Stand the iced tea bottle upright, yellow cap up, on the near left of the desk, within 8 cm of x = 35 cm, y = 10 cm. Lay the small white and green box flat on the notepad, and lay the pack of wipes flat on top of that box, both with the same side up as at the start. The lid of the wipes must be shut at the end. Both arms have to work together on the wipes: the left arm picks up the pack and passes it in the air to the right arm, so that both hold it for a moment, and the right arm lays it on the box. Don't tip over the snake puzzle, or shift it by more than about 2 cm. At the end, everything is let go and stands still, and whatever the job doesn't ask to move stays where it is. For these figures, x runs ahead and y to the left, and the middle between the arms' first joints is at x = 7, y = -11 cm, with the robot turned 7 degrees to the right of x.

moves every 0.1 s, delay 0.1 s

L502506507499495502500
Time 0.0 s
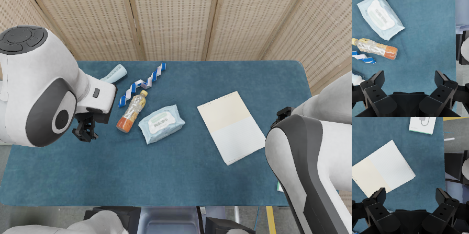C568 R567638284500600500486500401085e549555166 L442639301499600498484498401085e427554185

L503513514498490503500
L507526528497482507500
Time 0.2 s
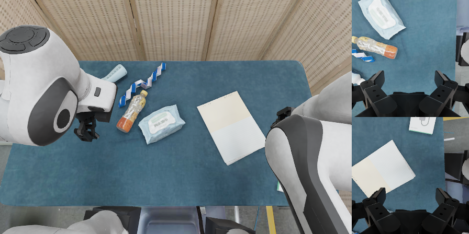C568 R567638284500600500486500401085e549555166 L442641303497600497492497400085e428552189

L508534537496475509500
L510537541496474510494
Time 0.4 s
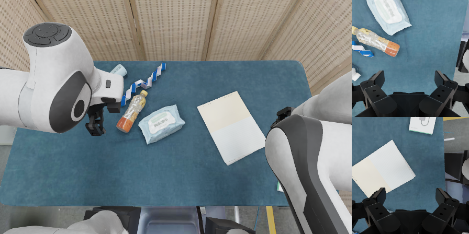C568 R567638284500600500486500401085e549555166 L444649310492599493512494401085e432548202

L510535541496473509494
L509533539496473509494
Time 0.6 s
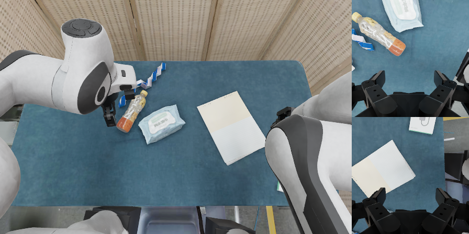C568 R567638284500600500486500401085e549555166 L446657318487598488533492406079e434547218

L510534539495474509500
L510535540495474510500
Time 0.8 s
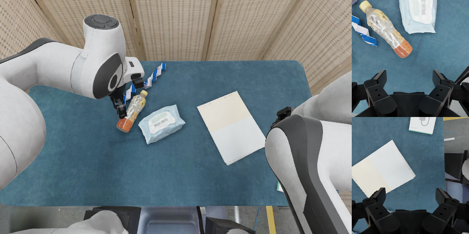C568 R567638284500600500486500401085e549555166 L448665326484597481552492415076e435548233

L509534540495473510500
L510533539495473509495
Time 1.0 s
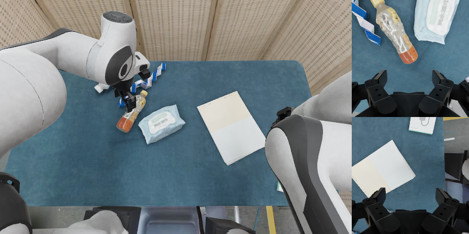C568 R567638284500600500486500401085e549555166 L450672334482595474569494428076e435553249

L510534539495474509495
L507535530496479508500
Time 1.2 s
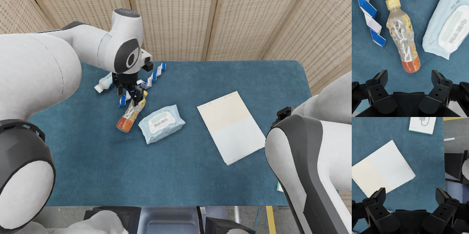C568 R567638284500600500486500401085e549555166 L452680341482593467583496444071e436559262

L504537520497483507500
L499530504499491503500
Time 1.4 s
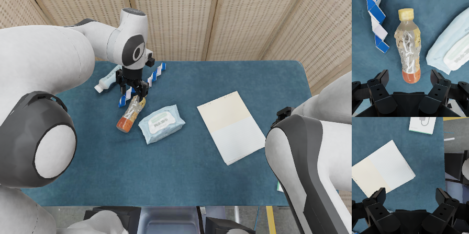C568 R567638284500600500486500401085e549555166 L453688346482591463589499455071e436566271

L497523496
L498510494
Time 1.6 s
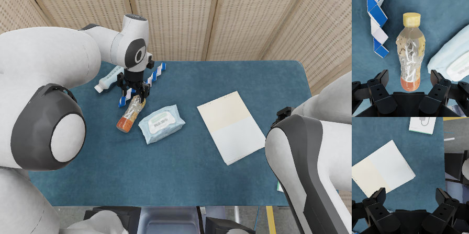C568 R567638284500600500486500401085e549555166 L452693345482591462590499457071e437568274

L499503498
L500498501
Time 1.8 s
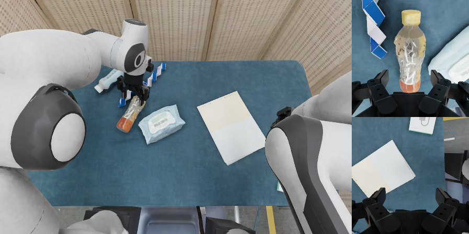C568 R567638284500600500486500401085e549555166 L452694344483591462590499457071e437568274

hold
hold
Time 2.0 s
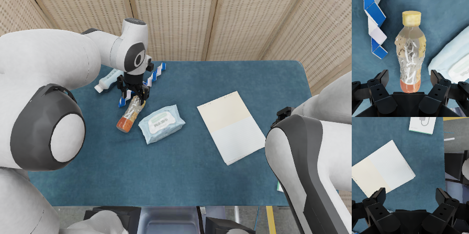C568 R567638284500600500486500401085e549555166 L452694344483591462590499457071e437568274

hold
L499506497
L498512495
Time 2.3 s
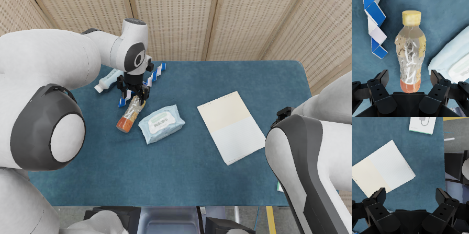C568 R567638284500600500486500401085e549555166 L452694344482591462590499457071e437568274

L496525490
L495534487
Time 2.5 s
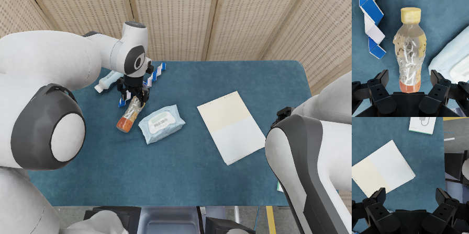C568 R567638284500600500486500401085e549555166 L451698342482591462590499457071e436568274

L495532487
L497525491
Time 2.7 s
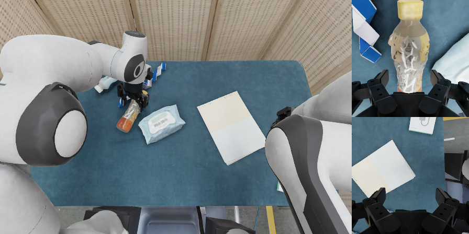C568 R567638284500600500486500401085e549555166 L450706338483591462590499457071e436570276

L498512496
L499508498
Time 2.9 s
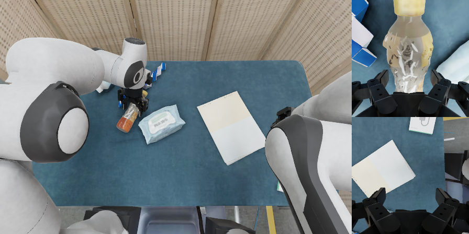C568 R567638284500600500486500401085e549555166 L449709337483591462590499457071e436571277

L499504500500501501460
L500502501500500501460
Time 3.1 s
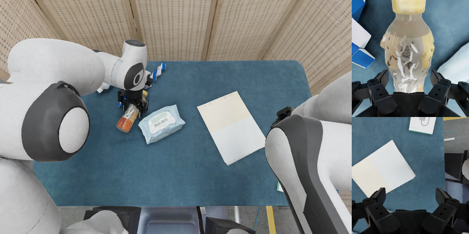C568 R567638284500600500486500401085e549555166 L449710337482591462590500456067e436571277

L501501501500500500460
L500501501500500500460
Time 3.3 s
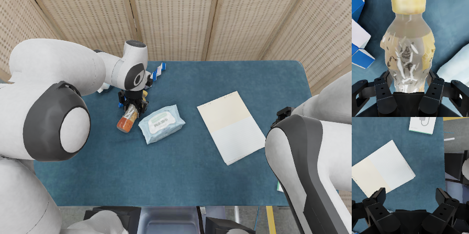C568 R567638284500600500486500401085e549555166 L449710337482591462590500456055e437571277

L500501500500500500460
L501501500500500500460
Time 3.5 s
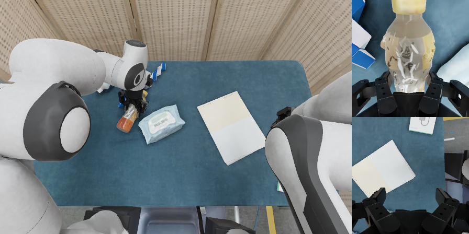C568 R567638284500600500486500401085e549555166 L449710337482591462590500456055e437571277

L501501500500500500460
L500491500
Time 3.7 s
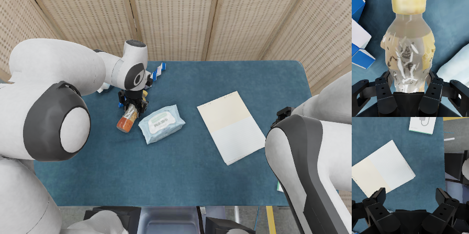C568 R567638284500600500486500401085e549555166 L449710337481591462590500456055e437571277

L500480500
L499462495500504495490
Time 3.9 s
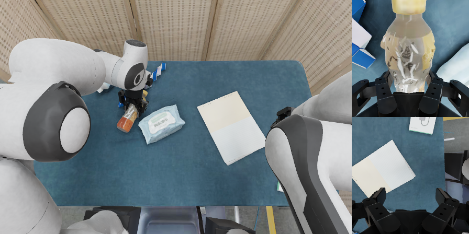C568 R567638284500600500486500401085e549555166 L449707338481591462590500456055e436569275

L499452490500508491490
L496454481500513484490
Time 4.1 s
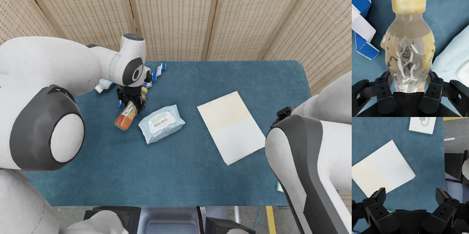C568 R567638284500600500486500401085e549555166 L449697336485592463587494451055e435564269

L494461477500517480490
L495470474501518478490
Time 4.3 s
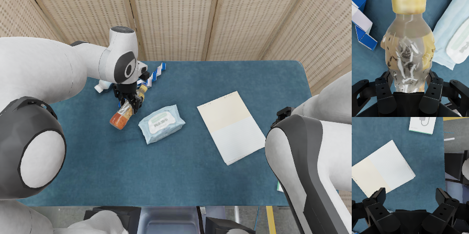C568 R567638284500600500486500401085e549555166 L448688332494593464578482440055e433558260

L495474475501519478490
L497481476501519478490
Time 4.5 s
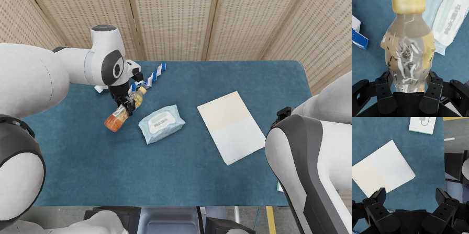C568 R567638284500600500486500401085e549555166 L447683327504594466564471429055e431554253

L496487477500518478490
L496493476500518478490
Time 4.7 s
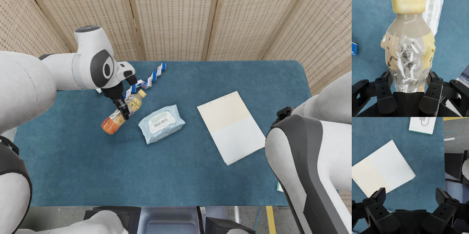C568 R567638284500600500486500401085e549555166 L446680322515592464548462421055e430552248

L496496476500519478490
L496496477501519478490
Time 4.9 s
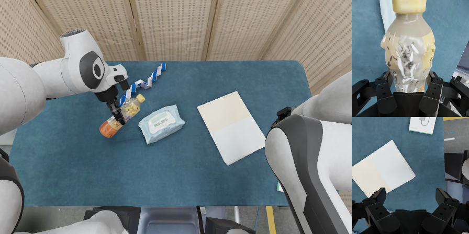C568 R567638284500600500486500401085e549555166 L446680317524589461529455415055e429551246

L495496477501518478490
L495495477501518478490
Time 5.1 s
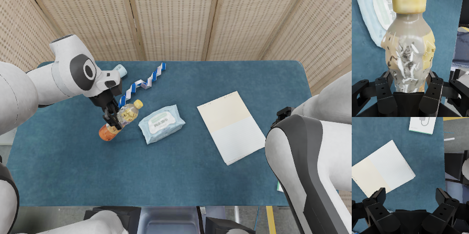C568 R567638284500600500486500401085e549555166 L445679312533585458509453412055e428551245

L495496477501519478490
L496496477500519479490
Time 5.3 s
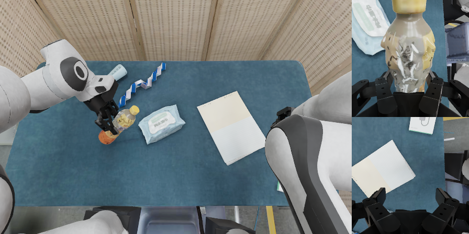C568 R567638284500600500486500401085e549555166 L444678307540579453488454412055e427551245

L496497478500519479490
L495496479500519478490
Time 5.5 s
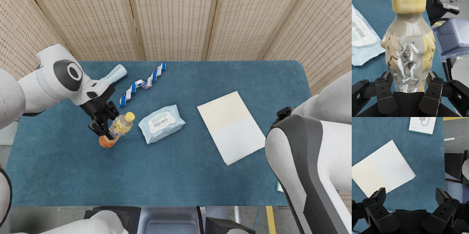C568 R567638284500600500486500401085e549555166 L443678302545572447468458415055e426551247

L494496479500518478490
L494496478500519478490
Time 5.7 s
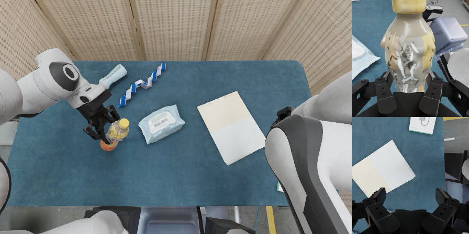C568 R567638284500600500486500401085e549555166 L442677297549564441450465421055e424553249

L493497478501519479490
L494498478500519480490
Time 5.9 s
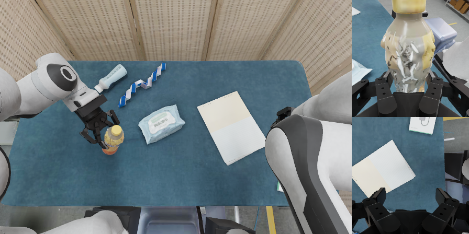C568 R567638284500600500486500401085e549555166 L441676293549557434434475429055e422554252

L493500479500518480490
L494513482500515483490
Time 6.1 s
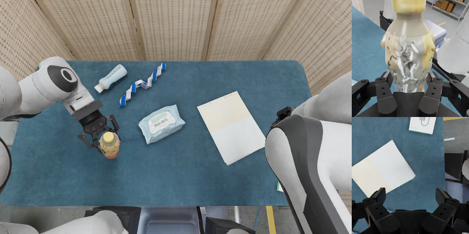C568 R567638284500600500486500401085e549555166 L440676288548549427422487439055e420556255

L494524485500512486490
L496532488500509490490
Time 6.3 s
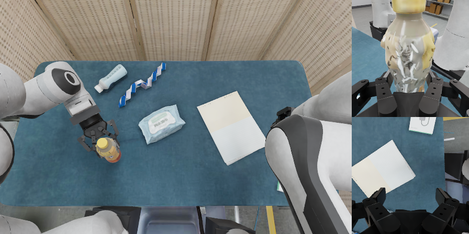C568 R567638284500600500486500401085e549555166 L439681284546544423416495447055e418559260

L498533493500506494490
L498522498501503497490
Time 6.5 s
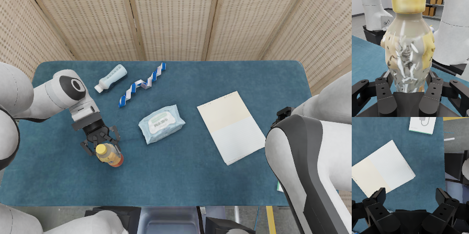C568 R567638284500600500486500401085e549555166 L439689283545542421413499450055e416562265

L499512500
L499504501
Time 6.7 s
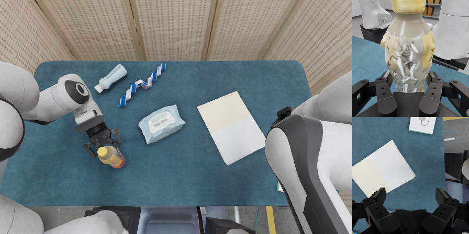C568 R567638284500600500486500401085e549555166 L439692282545542421413500451055e415564267

L499503500
L499502499
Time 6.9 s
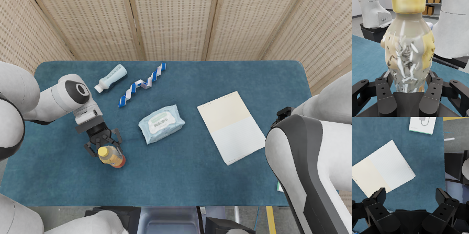C568 R567638284500600500486500401085e549555166 L439692282545542421413500451055e415565268

hold
hold
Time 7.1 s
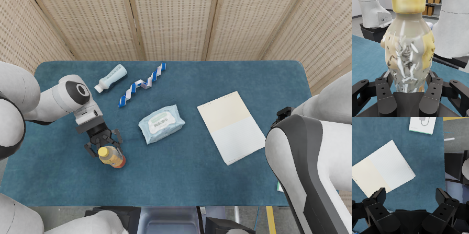C568 R567638284500600500486500401085e549555166 L438693282545542421413501451055e415565268

hold
L499502500
L499503500
L499504500
L499505500
L499505500500500501530
L499505500501500501530
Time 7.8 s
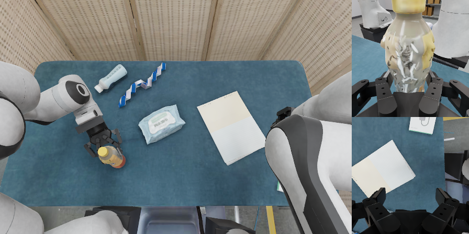C568 R567638284500600500486500401085e549555166 L438693283545542421413500451055e415565268

L499505501501500501530
L501501500500500499521
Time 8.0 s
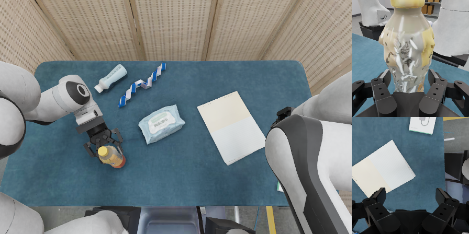C568 R567638284500600500486500401085e549555166 L438694283544543421413500451073e415565269

L497495507500500499512
L493492513
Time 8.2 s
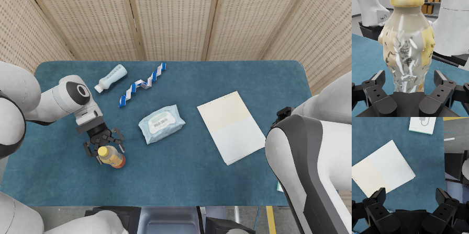C568 R567638284500600500486500401085e549555166 L438694283544543421413501451085e415565269

L485485526
L481481533
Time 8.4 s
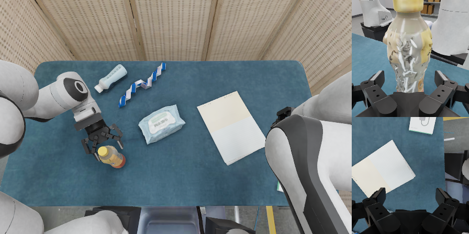C568 R567638284500600500486500401085e549555166 L435691288545543422413501451085e414566269

L497476536500499502500
L515474533501497504500
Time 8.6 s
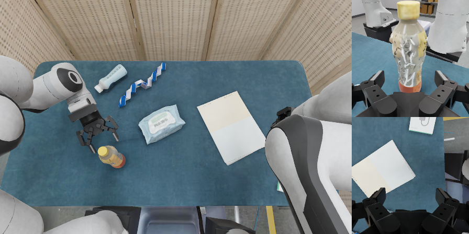C568 R567638284500600500486500401085e549555166 L432686296545543422413500450085e414566270

L540473529504495505500
L550471528505494506500
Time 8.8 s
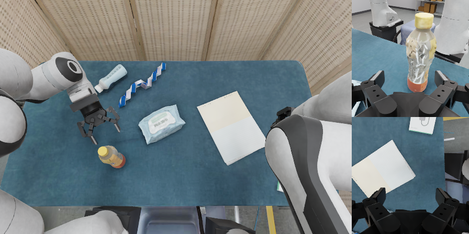C568 R567638284500600500486500401085e549555166 L440680303546547424415498447085e416564268

L554472525506493506500
L554476523506493506500
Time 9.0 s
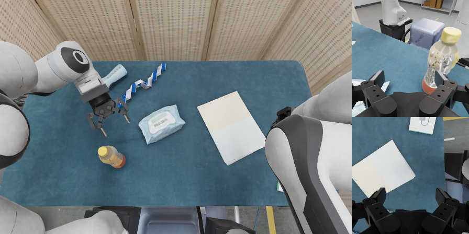C568 R567638284500600500486500401085e549555166 L451674309547552429418496443085e421561265

L555487510506493507500
L557495498505493507500
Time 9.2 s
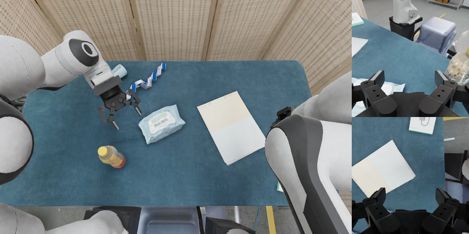C568 R567638284500600500486500401085e549555166 L462670312547558433421495439085e425559261

L560506485506493507496
L561510481506492506500
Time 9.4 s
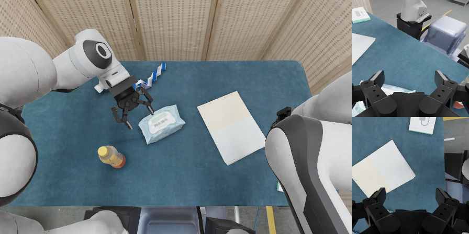C568 R567638284500600500486500401085e549555166 L475671310547562438424493435083e429556257

R509506497 L561512477506492507495
R519511493500501501500 L561512478506492507500
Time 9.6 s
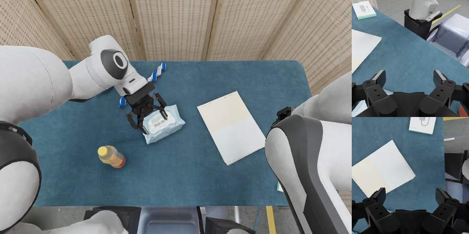C568 R568639283500600500486500401085e549555166 L488674305548567443429492431080e434554252

R538522486501502503495 L561511480507493507500
R549529482502502504495 L561511480506493506500
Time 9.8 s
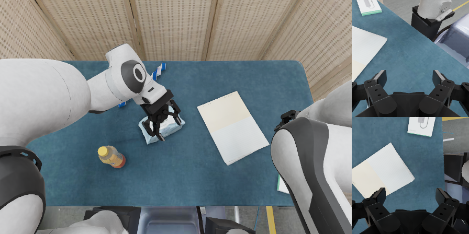C568 R575643281498600500484500401083e549555166 L502676301547572449432492427078e438552249

R555533479502503505494 L560511479506492507495
R553533480501503504500 L560511480506492507495
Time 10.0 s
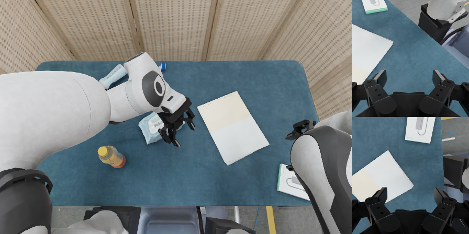C568 R586650276494600502481501402079e549555167 L515678297545576454437491423076e442552246

R553531482501502504494 L560511480506493507494
R553532482501502504500 L561512480506493506500
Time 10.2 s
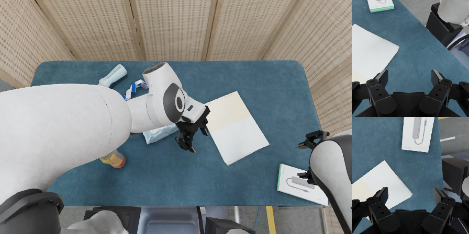C568 R597656272491600503479501402075e551553170 L527680292543581460441491419072e445552246

R554532481501502504494 L561513482506492506500
R554531482501502504500 L560512481506492507500
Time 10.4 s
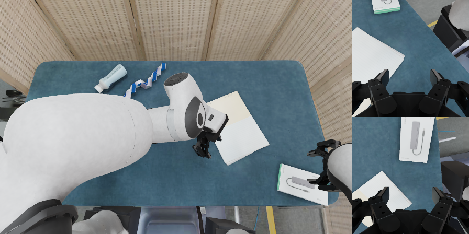C568 R609663267488599504477501403072e554551176 L541683288542584466447493416070e450554247

R554531483501502504495 L560512481506493507495
R554531482501503504500 L561512482506493507495
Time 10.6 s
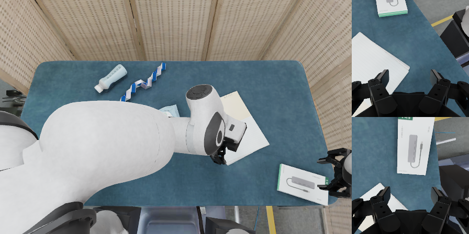C568 R620670263485599505476501403068e559549184 L553685283539588472451494413068e456557250

R554531482501503504495 L560513483506493507495
R553531484501502505500 L560512484506493508500
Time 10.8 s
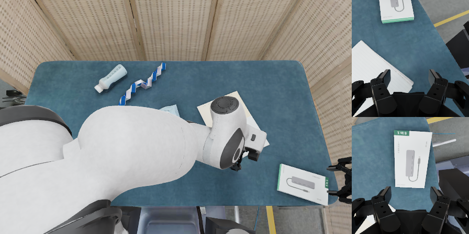C568 R631677258482598506473501404067e566548195 L566688279536590477456495410064e463561251

R553532484501502505493 L561511483506493508500
R554532484501502504500 L562511483506493508500
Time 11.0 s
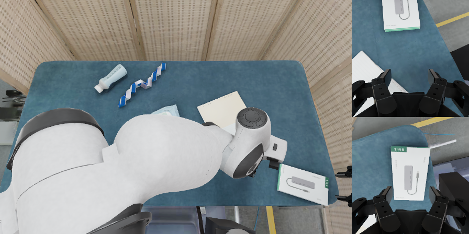C568 R642684254479598506471500404062e572549209 L579690274532593483461496408063e472565250

R542535488501502503500 L557514485506493507495
R531537492501501503500 L551517487506494506495
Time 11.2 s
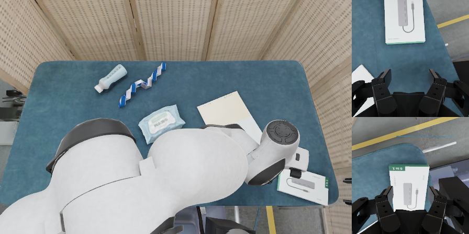C568 R652691251477597507469500405060e578553223 L592693270528595488466498406061e481571248

R514532498 L529523494504497504500
R505525501 L511526500
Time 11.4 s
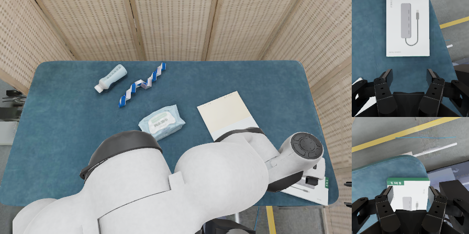C568 R656699249475597507469499405060e583558232 L600698267525596492468500405058e488576246

R500510503 L499515505
R500503501 L500502503
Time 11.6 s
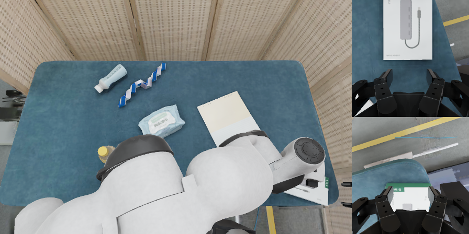C568 R655702250475597507469499405060e585559235 L599703269524597492469500405058e490579246

L502495498
L500498498
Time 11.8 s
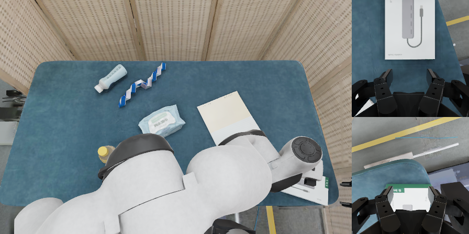C568 R656701250475597508469500405060e585559235 L599702269525597492469500405058e490579247

hold
hold
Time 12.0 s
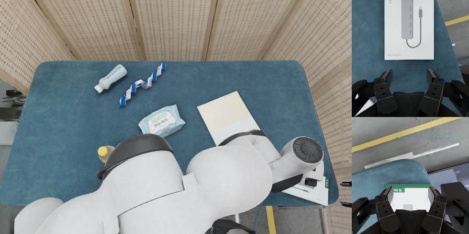C568 R656701250475597508469500405060e585560235 L599702269525597492469500405058e490579247

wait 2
R500513500 L501512500
R501526500 L502525500
R501531500 L504531500
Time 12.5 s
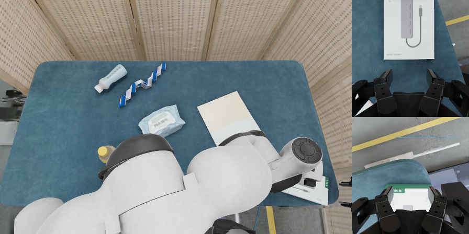C568 R655706250475597508469500405060e587562238 L599706268524597492469500405058e492582247

R500526502 L505525500
R497512505 L507512500
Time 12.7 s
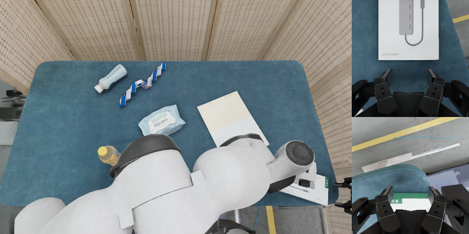C568 R655712250475597507470499405060e590565241 L600712268525597492469500405058e494585248

R495507503 L508506499
R493503502 L508503498
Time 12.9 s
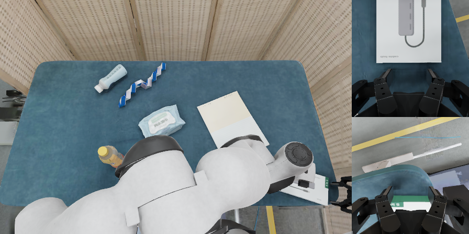C568 R654713251475596508470500405060e590566242 L601714268525596492469500405058e495587248

R492501502 L508502498
R494499502 L506500499
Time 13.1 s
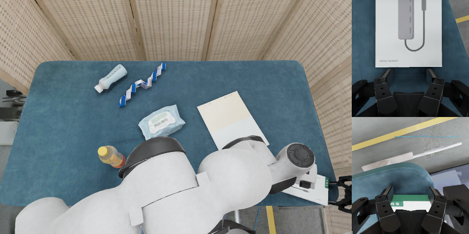C568 R653714251475597508470500405060e590566241 L603714267525597492469500405058e496588248

R495499502 L505500500
R494500502 L504500499
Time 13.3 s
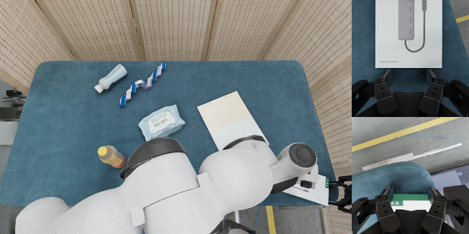C568 R653714251476597508469500405060e589565241 L603714268524597492469500405058e496588248

R494500501 L504500498
R495500502 L504500499
R495500502 L504500499
R495500502 L504500498
R495500502 L504500499
R495500502 L504500499
R495500502 L504500498
R493494503 L503494500
R492489504 L502488501
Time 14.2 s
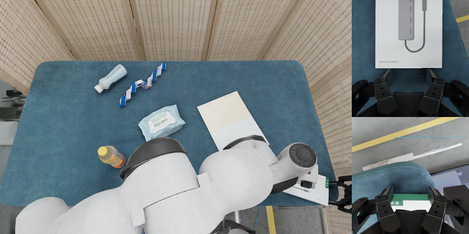C568 R653713251476597508469500405060e589565241 L603714268524597492469500405058e496588248

R487479508 L496478506
R482474511 L492471509
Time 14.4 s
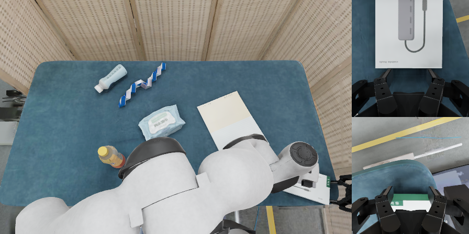C568 R652709253476597508469500405060e586562238 L602710269524597492469500405058e494585248

R469481521500502501500 L480479521499502499500
R460491528499504501500 L472489530499503499500
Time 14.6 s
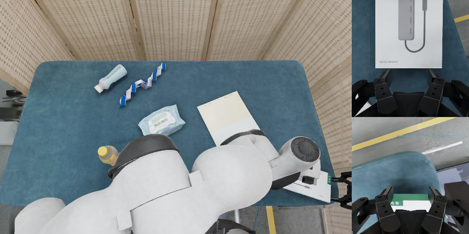C568 R648704257476597509468501405060e582559235 L598705274524597493468501405058e491582249

R454500534499504501500 L465498537499504499500
R455501536500504500500 L467497538499504498500
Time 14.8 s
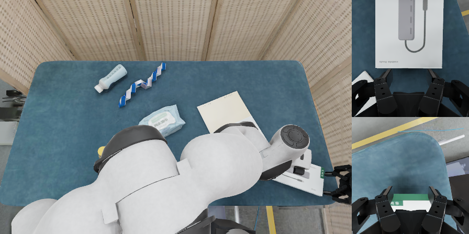C568 R639704264476597508465500406060e578556234 L589705283523597492465500406058e486579253

R456500534500504501500 L467495537499504498500
R455499534500504501500 L467497536499504498500
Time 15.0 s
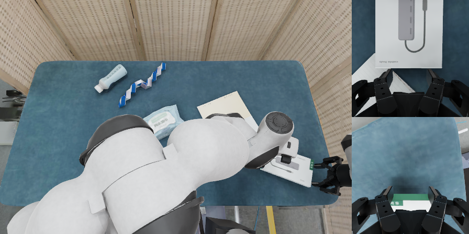C568 R630704271476597510462500407060e575555233 L582705291523597491462500407058e482577257

R455499536500504501500 L466497537499504499500
R455500535500504500500 L467497537499505499500
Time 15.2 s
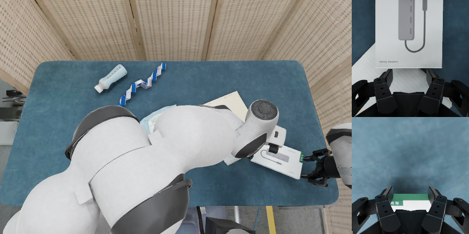C568 R621704279476597510460500409060e572554233 L573705300523597490460500408058e477576261

R455500535500504500500 L467496536499505499500
R456499535500504500500 L467496536499504499500
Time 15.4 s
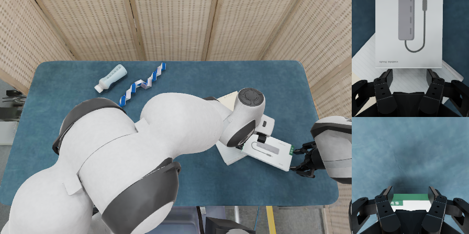C568 R613704286477597511457500410060e569554233 L565705309523597489457500410058e473575264

R456499536500504500500 L467497536499504499500
R456499536500504500500 L468497536499504499500
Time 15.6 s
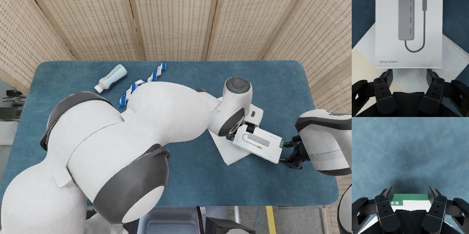C568 R604704293477597511454500411060e566554234 L557704318522597489454500411058e469575267

R456499536500505500500 L468497537499505499500
R457500536500505501500 L469498536499505499500
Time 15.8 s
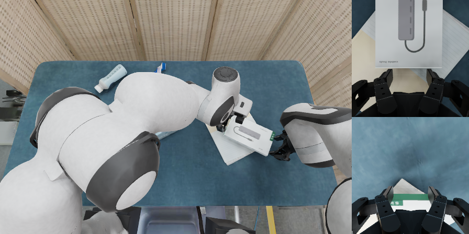C568 R595703301478597512452500413060e563554236 L549704327522597488452500413058e465575270

R466508530500503500500 L476507528499503499500
R474517524501502500500 L483516520
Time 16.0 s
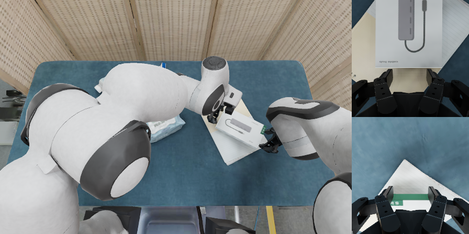C568 R587704307478597512450500414060e561555239 L542704334522597487450500414058e462576273

R487520513 L495520508
R493517508 L501517503
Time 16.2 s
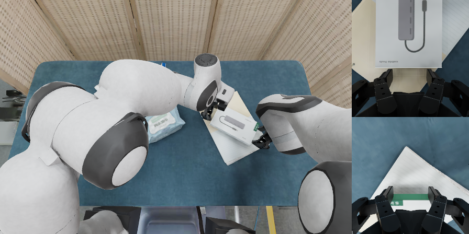C568 R584709310479597513449500414060e560558243 L539709337522597487449500414058e462578276

R497509505 L505509499
R497505504 L504505498
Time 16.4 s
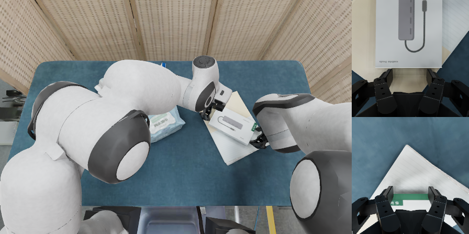C568 R584712310478597513449500414060e559559246 L539712337522597487450500414058e462580277

R496501504 L504501498
R496499503 L504500497
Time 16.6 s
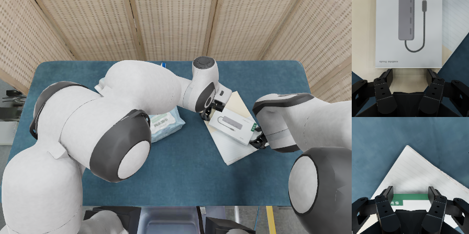C568 R584712310478597513449500414060e560560247 L539712337522597487450500414058e462580277

R497499503 L505500497
R497499503 L504500497
R497499503 L504500497
R497499503 L504500497
R497499503 L504500497
R497499503 L504500497
R499498501 L502500499
R502498500 L499499500
R505486498 L496488502
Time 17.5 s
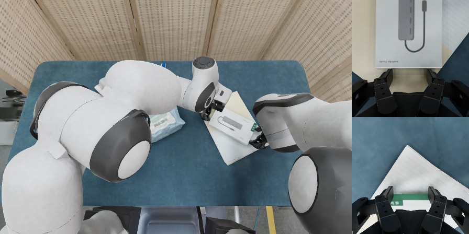C568 R584712310478597513449500414060e560559246 L539712337522597487449500414058e462580277

R507474496 L493476503
R504460495498501502500 L491461501
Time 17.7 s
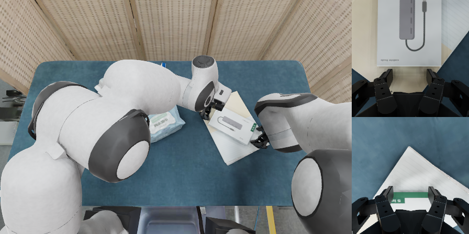C568 R586707310478597514449501414060e560557242 L538708339522597487450500414058e461577276

R500456496497502503500 L490455498499498500500
R496469500492506509500 L476467493499489503505
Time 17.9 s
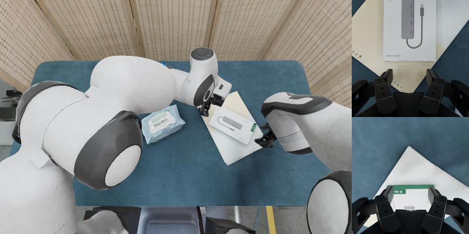C568 R586698310476596513447498415060e561553234 L536698339522597487451500413058e458572272

R493483502487509515500 L461480490500481505505
R493495505484510519508 L450491486501476506509
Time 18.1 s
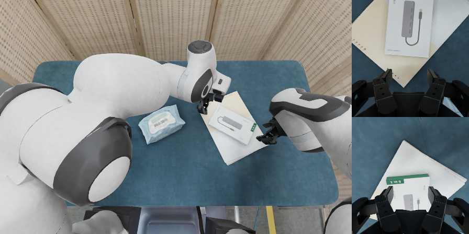C568 R584693309465594506442484420060e562553233 L528693337520597490464497407063e455566267

R494495509484512519508 L449492485501474507506
R491494508484513520511 L448491484501474507509
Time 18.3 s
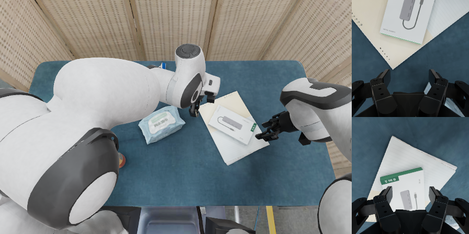C568 R582692311452588499439466429068e564555239 L517692334517598494484497401069e452561260

R491494508484513521505 L448492486501474507505
R491495509484512521509 L447492486502473508510
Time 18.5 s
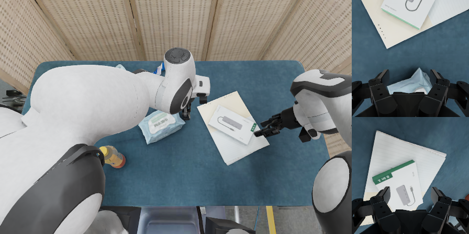C568 R580691312439579494439448440074e566559245 L505690331513599497504497400074e449557254

R491495509484512521505 L447492486501473508505
R491495509484512519510 L450493487501475507509
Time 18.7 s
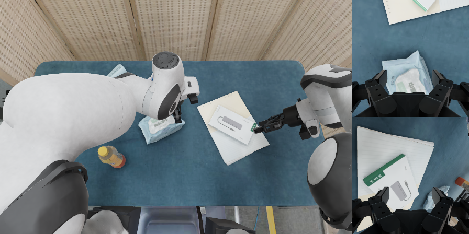C568 R578690313427567491443432453078e569564251 L494688329507600500526498403079e446553249

R491494509485512519505 L450496487501476507506
R494496506490508513505 L469509492501485505500
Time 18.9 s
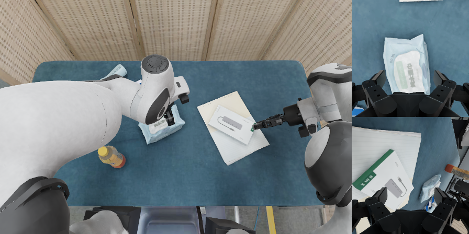C568 R576688315417555492450420467083e573569256 L483688326502600501543500410085e443551244

R497498504494505508500 L489520495500495502500
R498498503497502503500 L501517500
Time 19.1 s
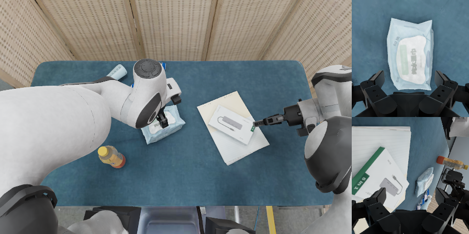C568 R575688316414550492454416472084e575571258 L480691325500600502547502412085e443552245

R498498502 L501506501
L501495502
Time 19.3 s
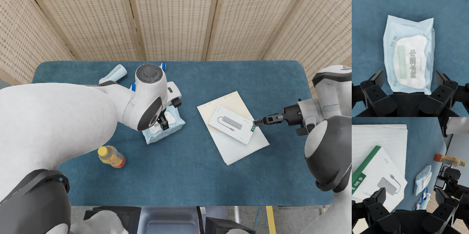C568 R575687316413548492455415473084e575572258 L481693325500600502547502412085e444552247

L500498499
hold
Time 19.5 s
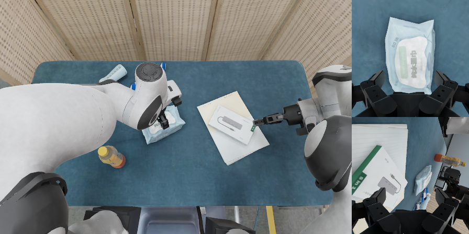C568 R575688316413548492455415473084e575572258 L481692325500600502547501412085e444552246

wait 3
L501510500
L501519500
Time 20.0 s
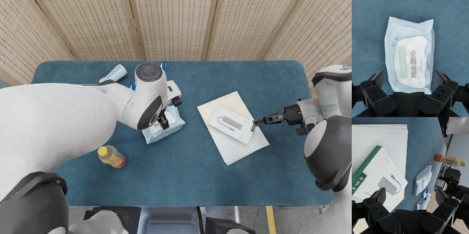C568 R575688316413548492455415473084e575572258 L480693325500600501547501412085e444553248

L502531501
L503534501
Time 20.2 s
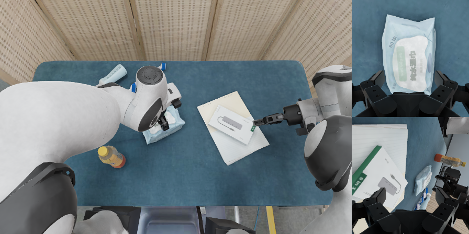C568 R575688316413548492455415473084e575572258 L481700325500600501547501412085e446555252

L502524501
L501512501
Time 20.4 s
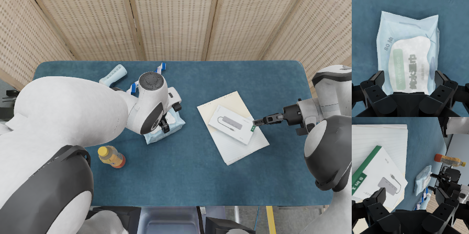C568 R575688316413548492455415473084e575572258 L481707325500600501547501412085e448557256

L500501501501500500460
L499500501501500501460
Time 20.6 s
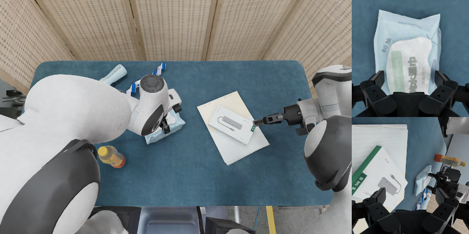C568 R575688316413548492455415473084e575572258 L481707325500600502547501412080e449558257

L500501499500500501460
L500502498500500501460
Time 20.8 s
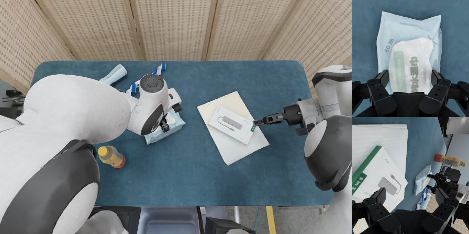C568 R575688316413548492455415473084e575572258 L481706325500600502547502412067e449558256

L499502499500500500460
L499502499500500500460
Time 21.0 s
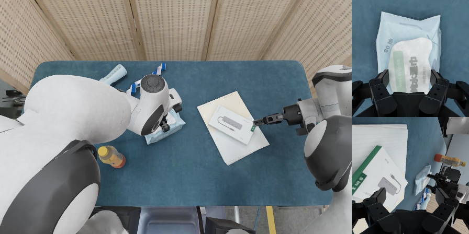C568 R575688316413548492455415473084e575572258 L481706325500600502547502412067e449558256

L499502499500500500460
L499502499
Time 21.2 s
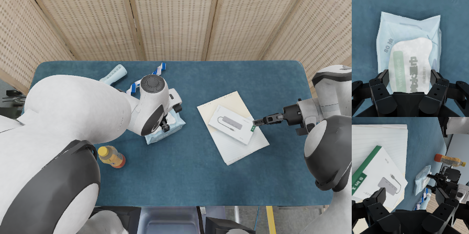C568 R575688316413548492455415473084e575572258 L481706325500600502547502412068e449558256

L499502499
L499502499
L499497499
L499493499
L499483499
L499473499
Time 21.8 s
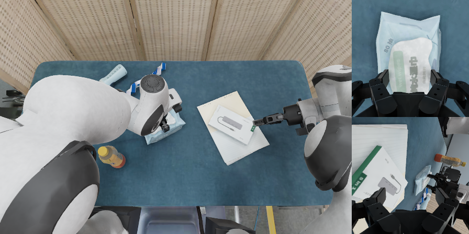C568 R575688316413548492455415473084e575572258 L481705325500600502547502412068e448556254

L508469499
L515470498500502499490
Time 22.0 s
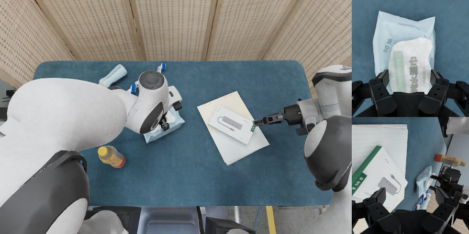C568 R575688316413548492455415473084e575572258 L482698325500600502547502412068e446554251

L531473497500505498490
L538474496500506497490
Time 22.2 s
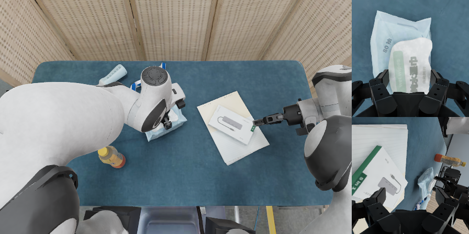C568 R575688316413548492455415473084e575572258 L487693324501600502544502410068e446553247

L548481495501510496490
L552488495501513495490
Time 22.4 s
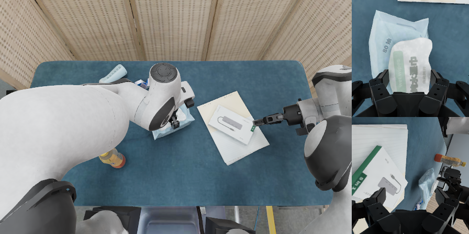C568 R575688316413548492455415473084e575572258 L497689323504600503537501407068e447553246

L555493495501514493490
L557495497501515493490
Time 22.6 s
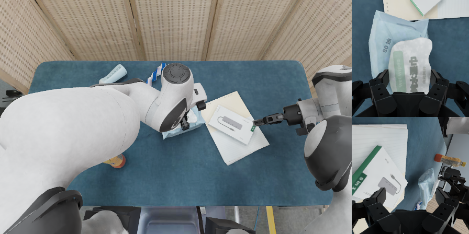C568 R575688316413548492455415473084e575572258 L509688322509600502527500404068e449554247

R498499501496503504500 L555494497502515493490
R496497503493506508500 L554494496502515493490
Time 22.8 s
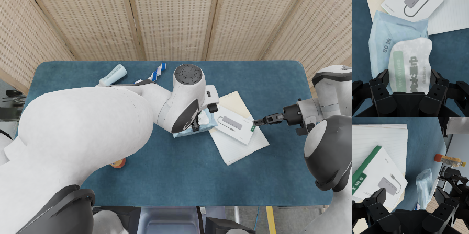C568 R574687316412547492456414476084e576573259 L521687321514599502515500401068e452555249

R494495506489509516500 L545494498501512494490
R493494509486512520500 L536496499501509496490
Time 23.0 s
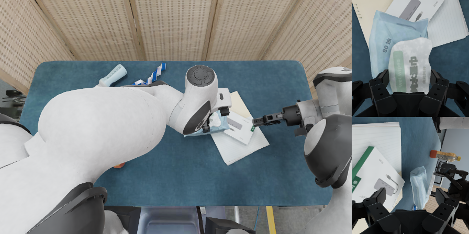C568 R573686317407537495464408486084e578576260 L531686320519598502505501400068e455557251

R495495508489510516500 L523496501501506497490
R497498506493506509500 L515496499501504498490
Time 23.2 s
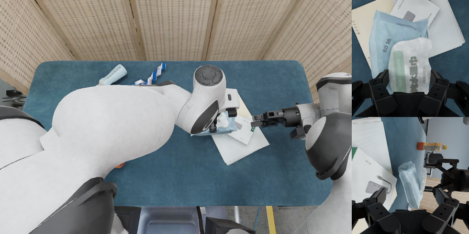C568 R572686318403524500476403498084e581579262 L537686319520598501500501400068e456558252

R497495504497502504500 L505496501
R499497503 L502497502
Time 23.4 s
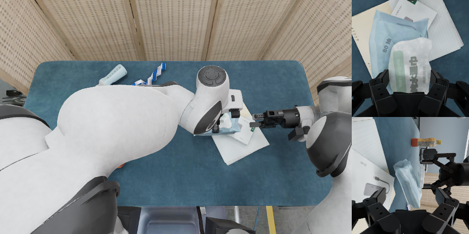C568 R571685319402521501479402501084e582581263 L538686319521598501498502400068e457558252

L501497502
L501497501
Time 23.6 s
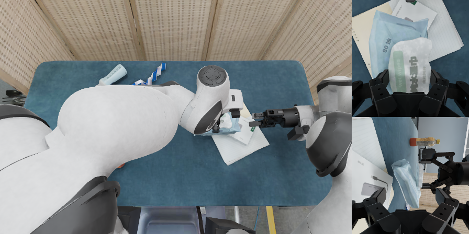C568 R571685319402521501479402501084e582581263 L538686319521598501499502400068e457558252

L501497501
L501497501
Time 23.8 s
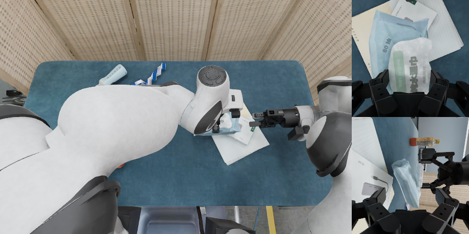C568 R571685319402521501479402501084e582581263 L538686319521598501499502400068e457558252

L501497501
L500498500
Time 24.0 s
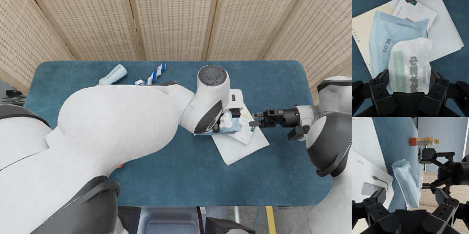C568 R571685319402521501479402501084e582581263 L538686320521598502499502400068e457558252

hold
hold
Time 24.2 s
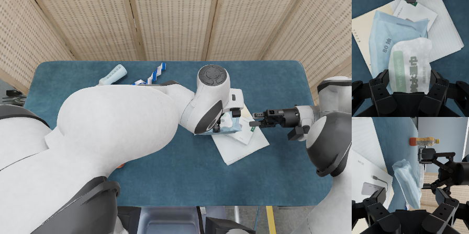C568 R571685319402521501479402501084e582581263 L538685320521598502499502400068e457558252

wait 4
R490502500
R480504500
R467508500
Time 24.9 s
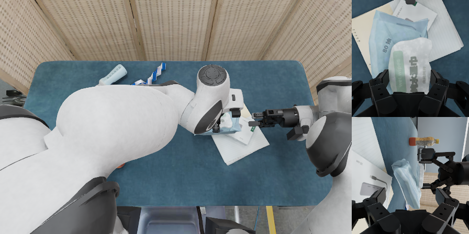C568 R568686319402520501480402501084e581581263 L538685320521598502499502400068e457558252

R463508500
R466507500
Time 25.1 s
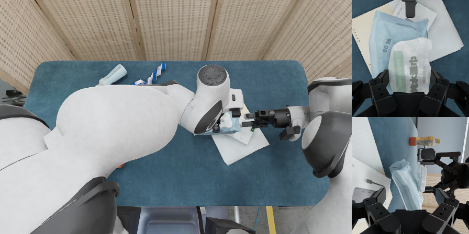C568 R560688320402520501480402501084e579580263 L538685320521598502499502400068e457558252

R471506499
R481504499
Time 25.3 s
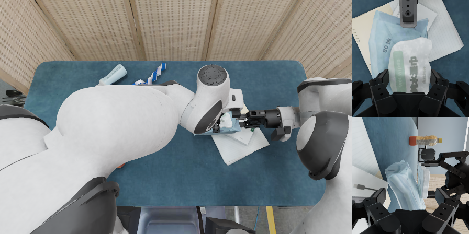C568 R553689320402520501480402501084e576579264 L538685320521598502499502400068e457558252

R488502499
R496498500500501499460
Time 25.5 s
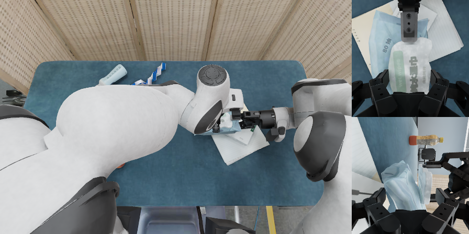C568 R550690319402520501480402501084e575578263 L538685320521598502499502400068e457558252

R499495500500501499460
R498493499500500499460
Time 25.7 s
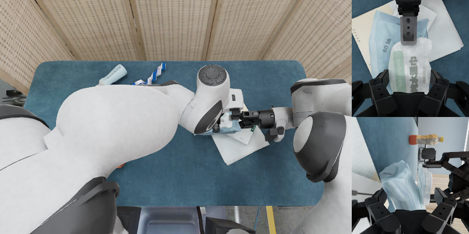C568 R550689320402521502479402501071e575577263 L538685320521598502499502400068e457558252

R498492499500500500460
R497493499500500501460
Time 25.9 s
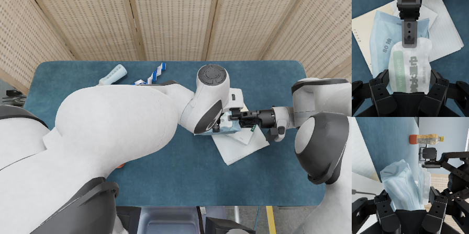C568 R550687320402521502479402500051e575576262 L538685320521598502499502400068e456558252

R498497499500500500460 L502501499
R498500500500500499460 L503500500
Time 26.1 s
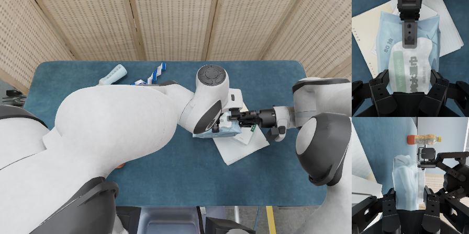C568 R550686319402520502480402500039e575576262 L537686320521598502499502400068e456558252

R498501500500500499461 L503499500
R498501500500500499461 L502499500
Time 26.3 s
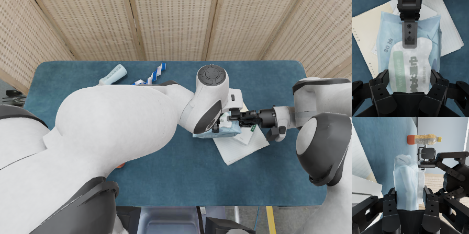C568 R550686320402520502480402500039e575576262 L538685320521598502499502400068e456558252

R497501500500500499461 L502499500
R497501500 L502499500
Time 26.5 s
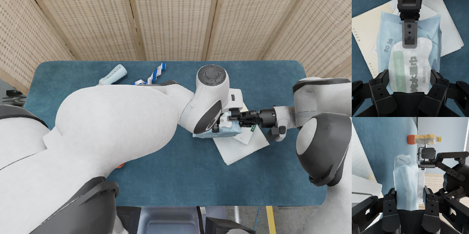C568 R550686320402521502479402500039e575576262 L538685320521598502498502400068e456558252

R497501500 L502499500
R497501500 L502500500
R497501500 L502500500
R497501500 L502499500500500500518
R497501500 L502499500500500500518
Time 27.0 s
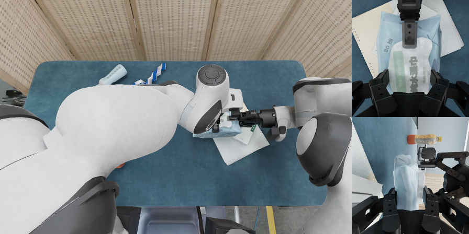C568 R550686320402521502479402500039e575576262 L538686320521598502498502400068e457558252

R497501500 L502498500500500500518
R498500499 L499500500499499500510
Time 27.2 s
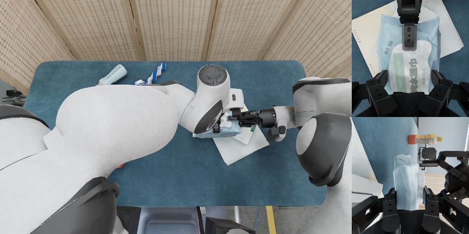C568 R550687320402522501478402500039e574576262 L539685319522598502498502400084e457558252

R500497499 L493493500
R502497499 L492485501
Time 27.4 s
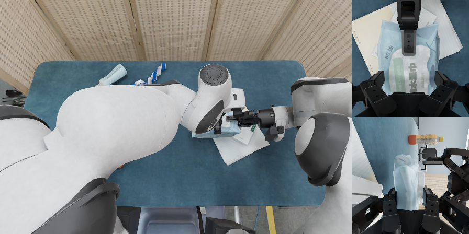C568 R550687320402521502479402500039e574575262 L539684320522598501499502400085e456557251

R509499499500506500490 L485467500
R517501498500511500490 L479457500
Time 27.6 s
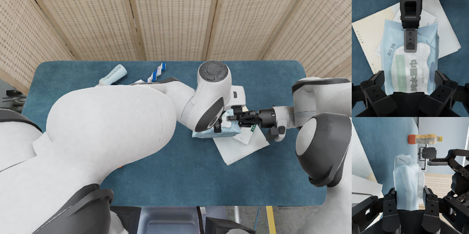C568 R551687320402521504479402501039e575575261 L538678320522598502499502400085e453555248

R535501494499522499490 L468452500
R545500493499528498490 L463454499499501501500
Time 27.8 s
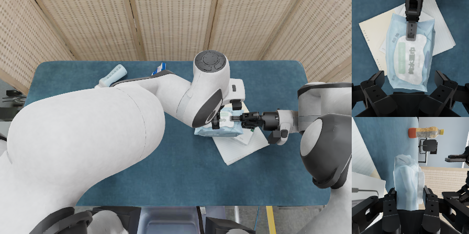C568 R558687319404522518479402505039e577572258 L532666320522598502499502400085e449552241

R541506493500527498490 L470470499
R529513495500522499490 L481481500498500501500
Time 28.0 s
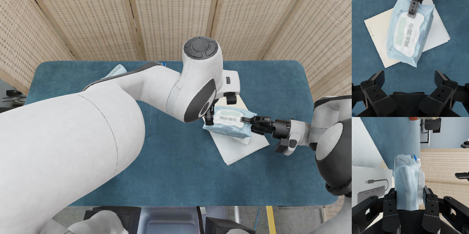C568 R568687317411523539479403510039e579570254 L525658320521598501498501400085e445549235

R511524501500513499490 L493496499
R502527501500506499490 L496501501
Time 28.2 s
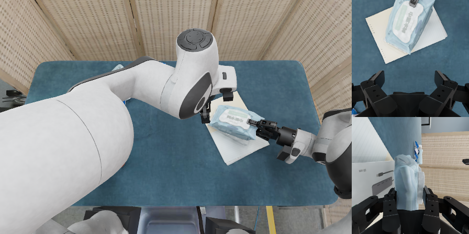C568 R572692317416524549479403512039e581571254 L524656319521598500498500400085e444549234

R498518502 L496502501
R500510502 L496502501
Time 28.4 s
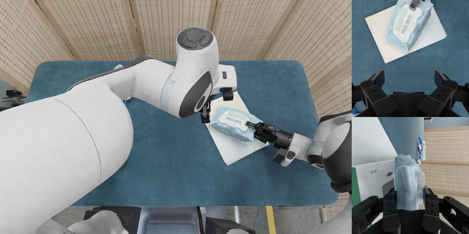C568 R571697317416524550480403513039e582573256 L524656320521598500498500400085e444549234

R502503501 L496502501
R501503501 L497502501
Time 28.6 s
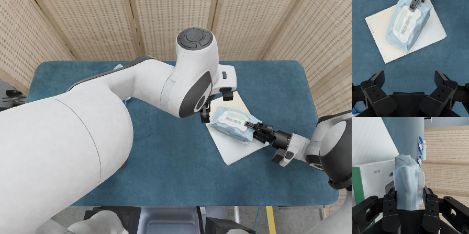C568 R571697317416524550480403512039e582573257 L524656320521598500499500400085e444549234

R501502501 L498501501
R501502501
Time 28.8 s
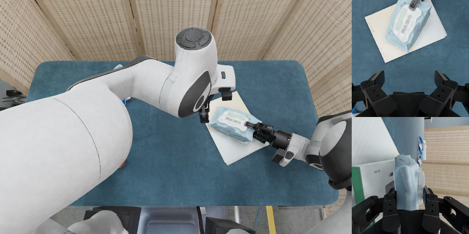C568 R571697317416524550480403512039e582573257 L523657320521598500499500400085e443549234

R501502501
R501502500
R501502500
R501502500
R500502501499500498517
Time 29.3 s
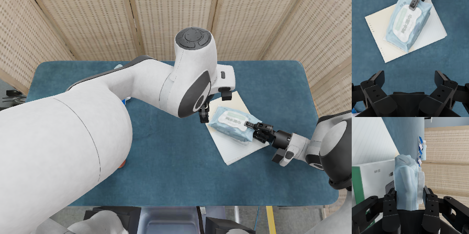C568 R571697317416524550480403512039e582573257 L523657320521598500499500400085e443549234

R499502501498500498517
R497503502496500494522
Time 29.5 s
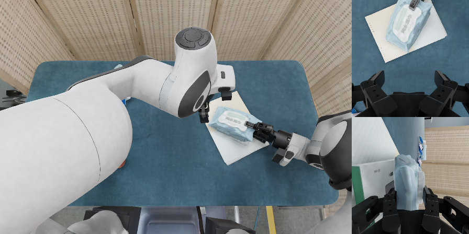C568 R572698318417526549478403514045e581573256 L523657320521598500499500400085e443549234

R494501502495500492515
R491500502494500489513
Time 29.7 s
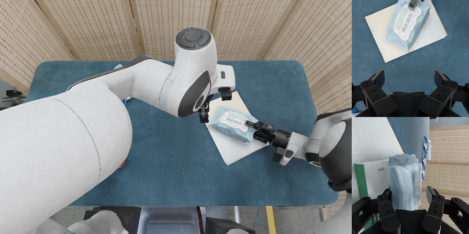C568 R571699318419533548472406517061e579571255 L523657320521598500499500400085e443549234

R491501502493500488507
R492502501493500488511
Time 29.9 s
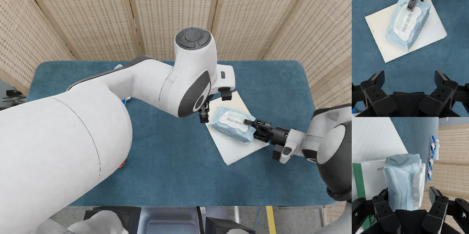C568 R570699319422543546463410522068e575567253 L523657320521598500499500400085e443549234

R494502501493500489506
R504500495496500494500
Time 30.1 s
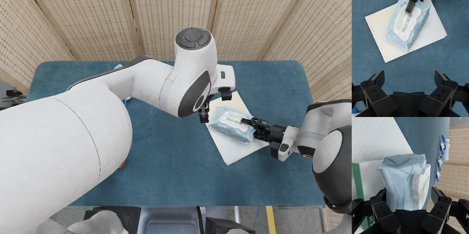C568 R569700320427552544455415527074e571564251 L523657320521598500499500400085e443549234

R512499489498500498500
R518499485499500500500
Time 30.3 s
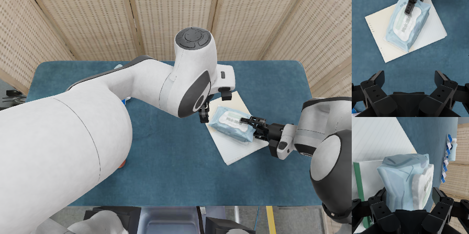C568 R571700318428555543453416528074e571563249 L523657320521598500499500400085e443549234

R517499486499500499500
R516496488
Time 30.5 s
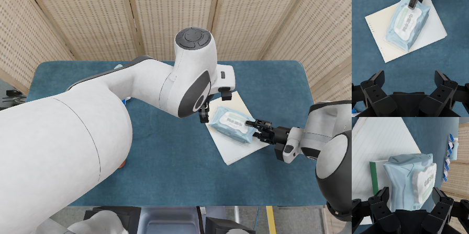C568 R576701316429556543452417529074e572563249 L523657320521598500499500400085e443549234

R519494485
R519478485500499500500
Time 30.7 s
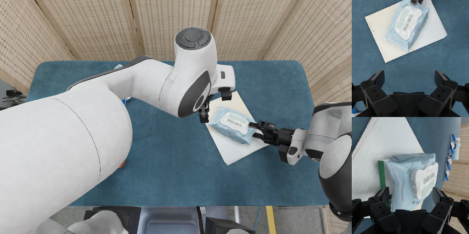C568 R580700313430557543452417529074e573562247 L523657320521598500499500400085e443549234

R516464487
R508452491498499499510
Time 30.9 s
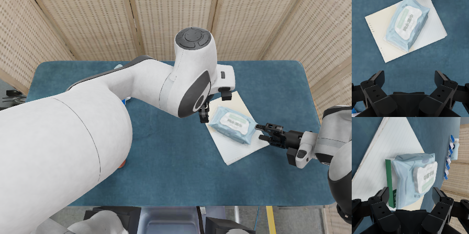C568 R584693311430557543451418529074e573559242 L523657320521598500499500400085e443549234

R505453491498500499510
R502468493498500499508
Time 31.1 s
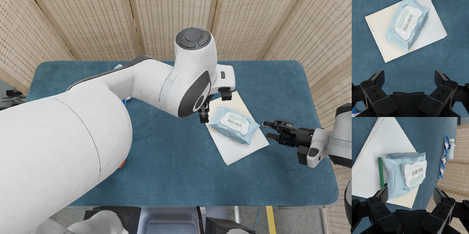C568 R586682310431558542450419530084e572554233 L523657320521598500499500400085e443549234

R500481494
R497495496
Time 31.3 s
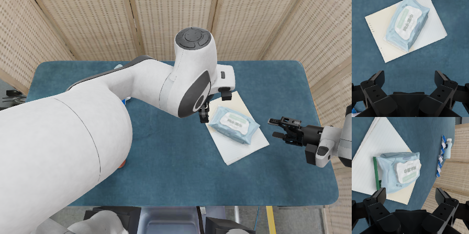C568 R587678309431559542450419531084e571552228 L523657320521598500499500400085e443549234

R497499497
R497500498
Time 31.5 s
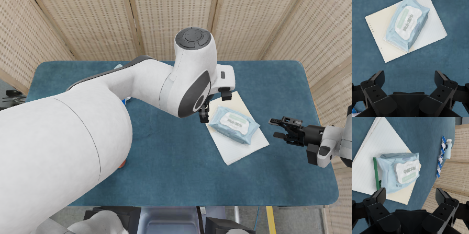C568 R587678309431559542450419531084e570552228 L523657320521598500499500400085e443549234

R497500497
R497500498
R497500498
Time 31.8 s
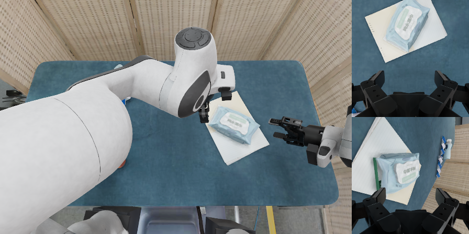C568 R587678309431559542450419531084e570552228 L523657320521598500499500400085e443549234

R498499499
hold
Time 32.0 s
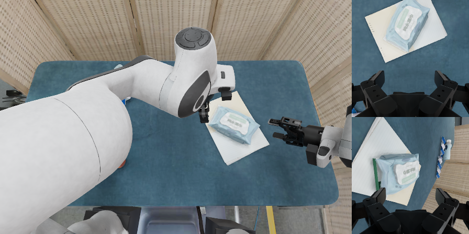C568 R586678309431559542450419531084e570552228 L523657320521598500499500400085e443549234

hold
hold
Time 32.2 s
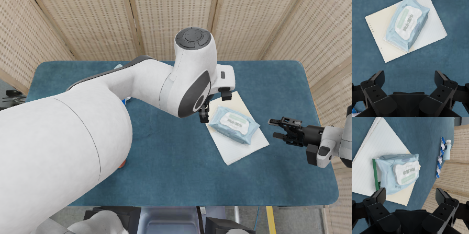C568 R586678309431559542450419531084e570552228 L523657320521598500499500400085e443549234

hold
hold
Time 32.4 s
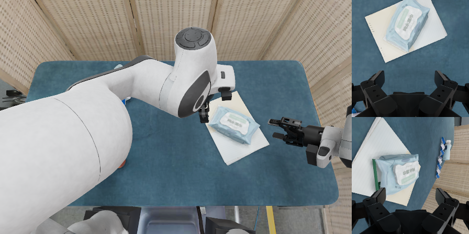C568 R586678309431559541450419531084e570552228 L523657320521598500499500400085e443549234

hold
hold
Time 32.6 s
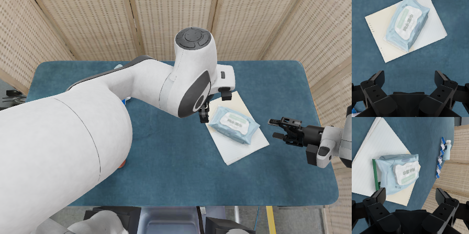C568 R586678309430559541450419531084e570552228 L523657320521598500499500400085e443549234

hold
hold
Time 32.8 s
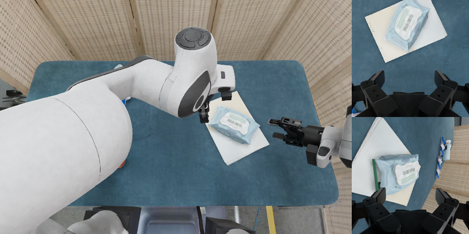C568 R586678309430559541450419531084e570552228 L523657320521598500499500400085e443549234

hold
hold
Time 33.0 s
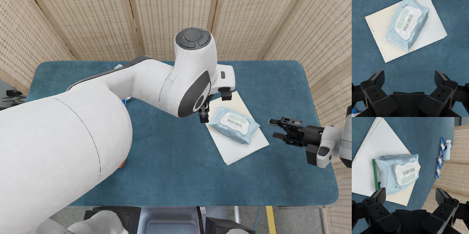C568 R586678309430559541450419531084e570552228 L523657320521598500499500400085e443549234

hold
hold
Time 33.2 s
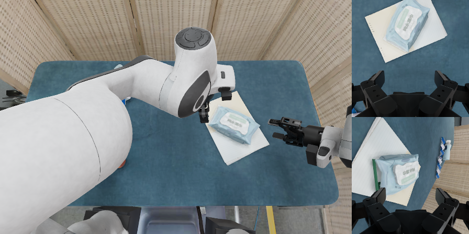C568 R586678309430559541450419531084e570552228 L523657320521598500499500400085e443549234

done
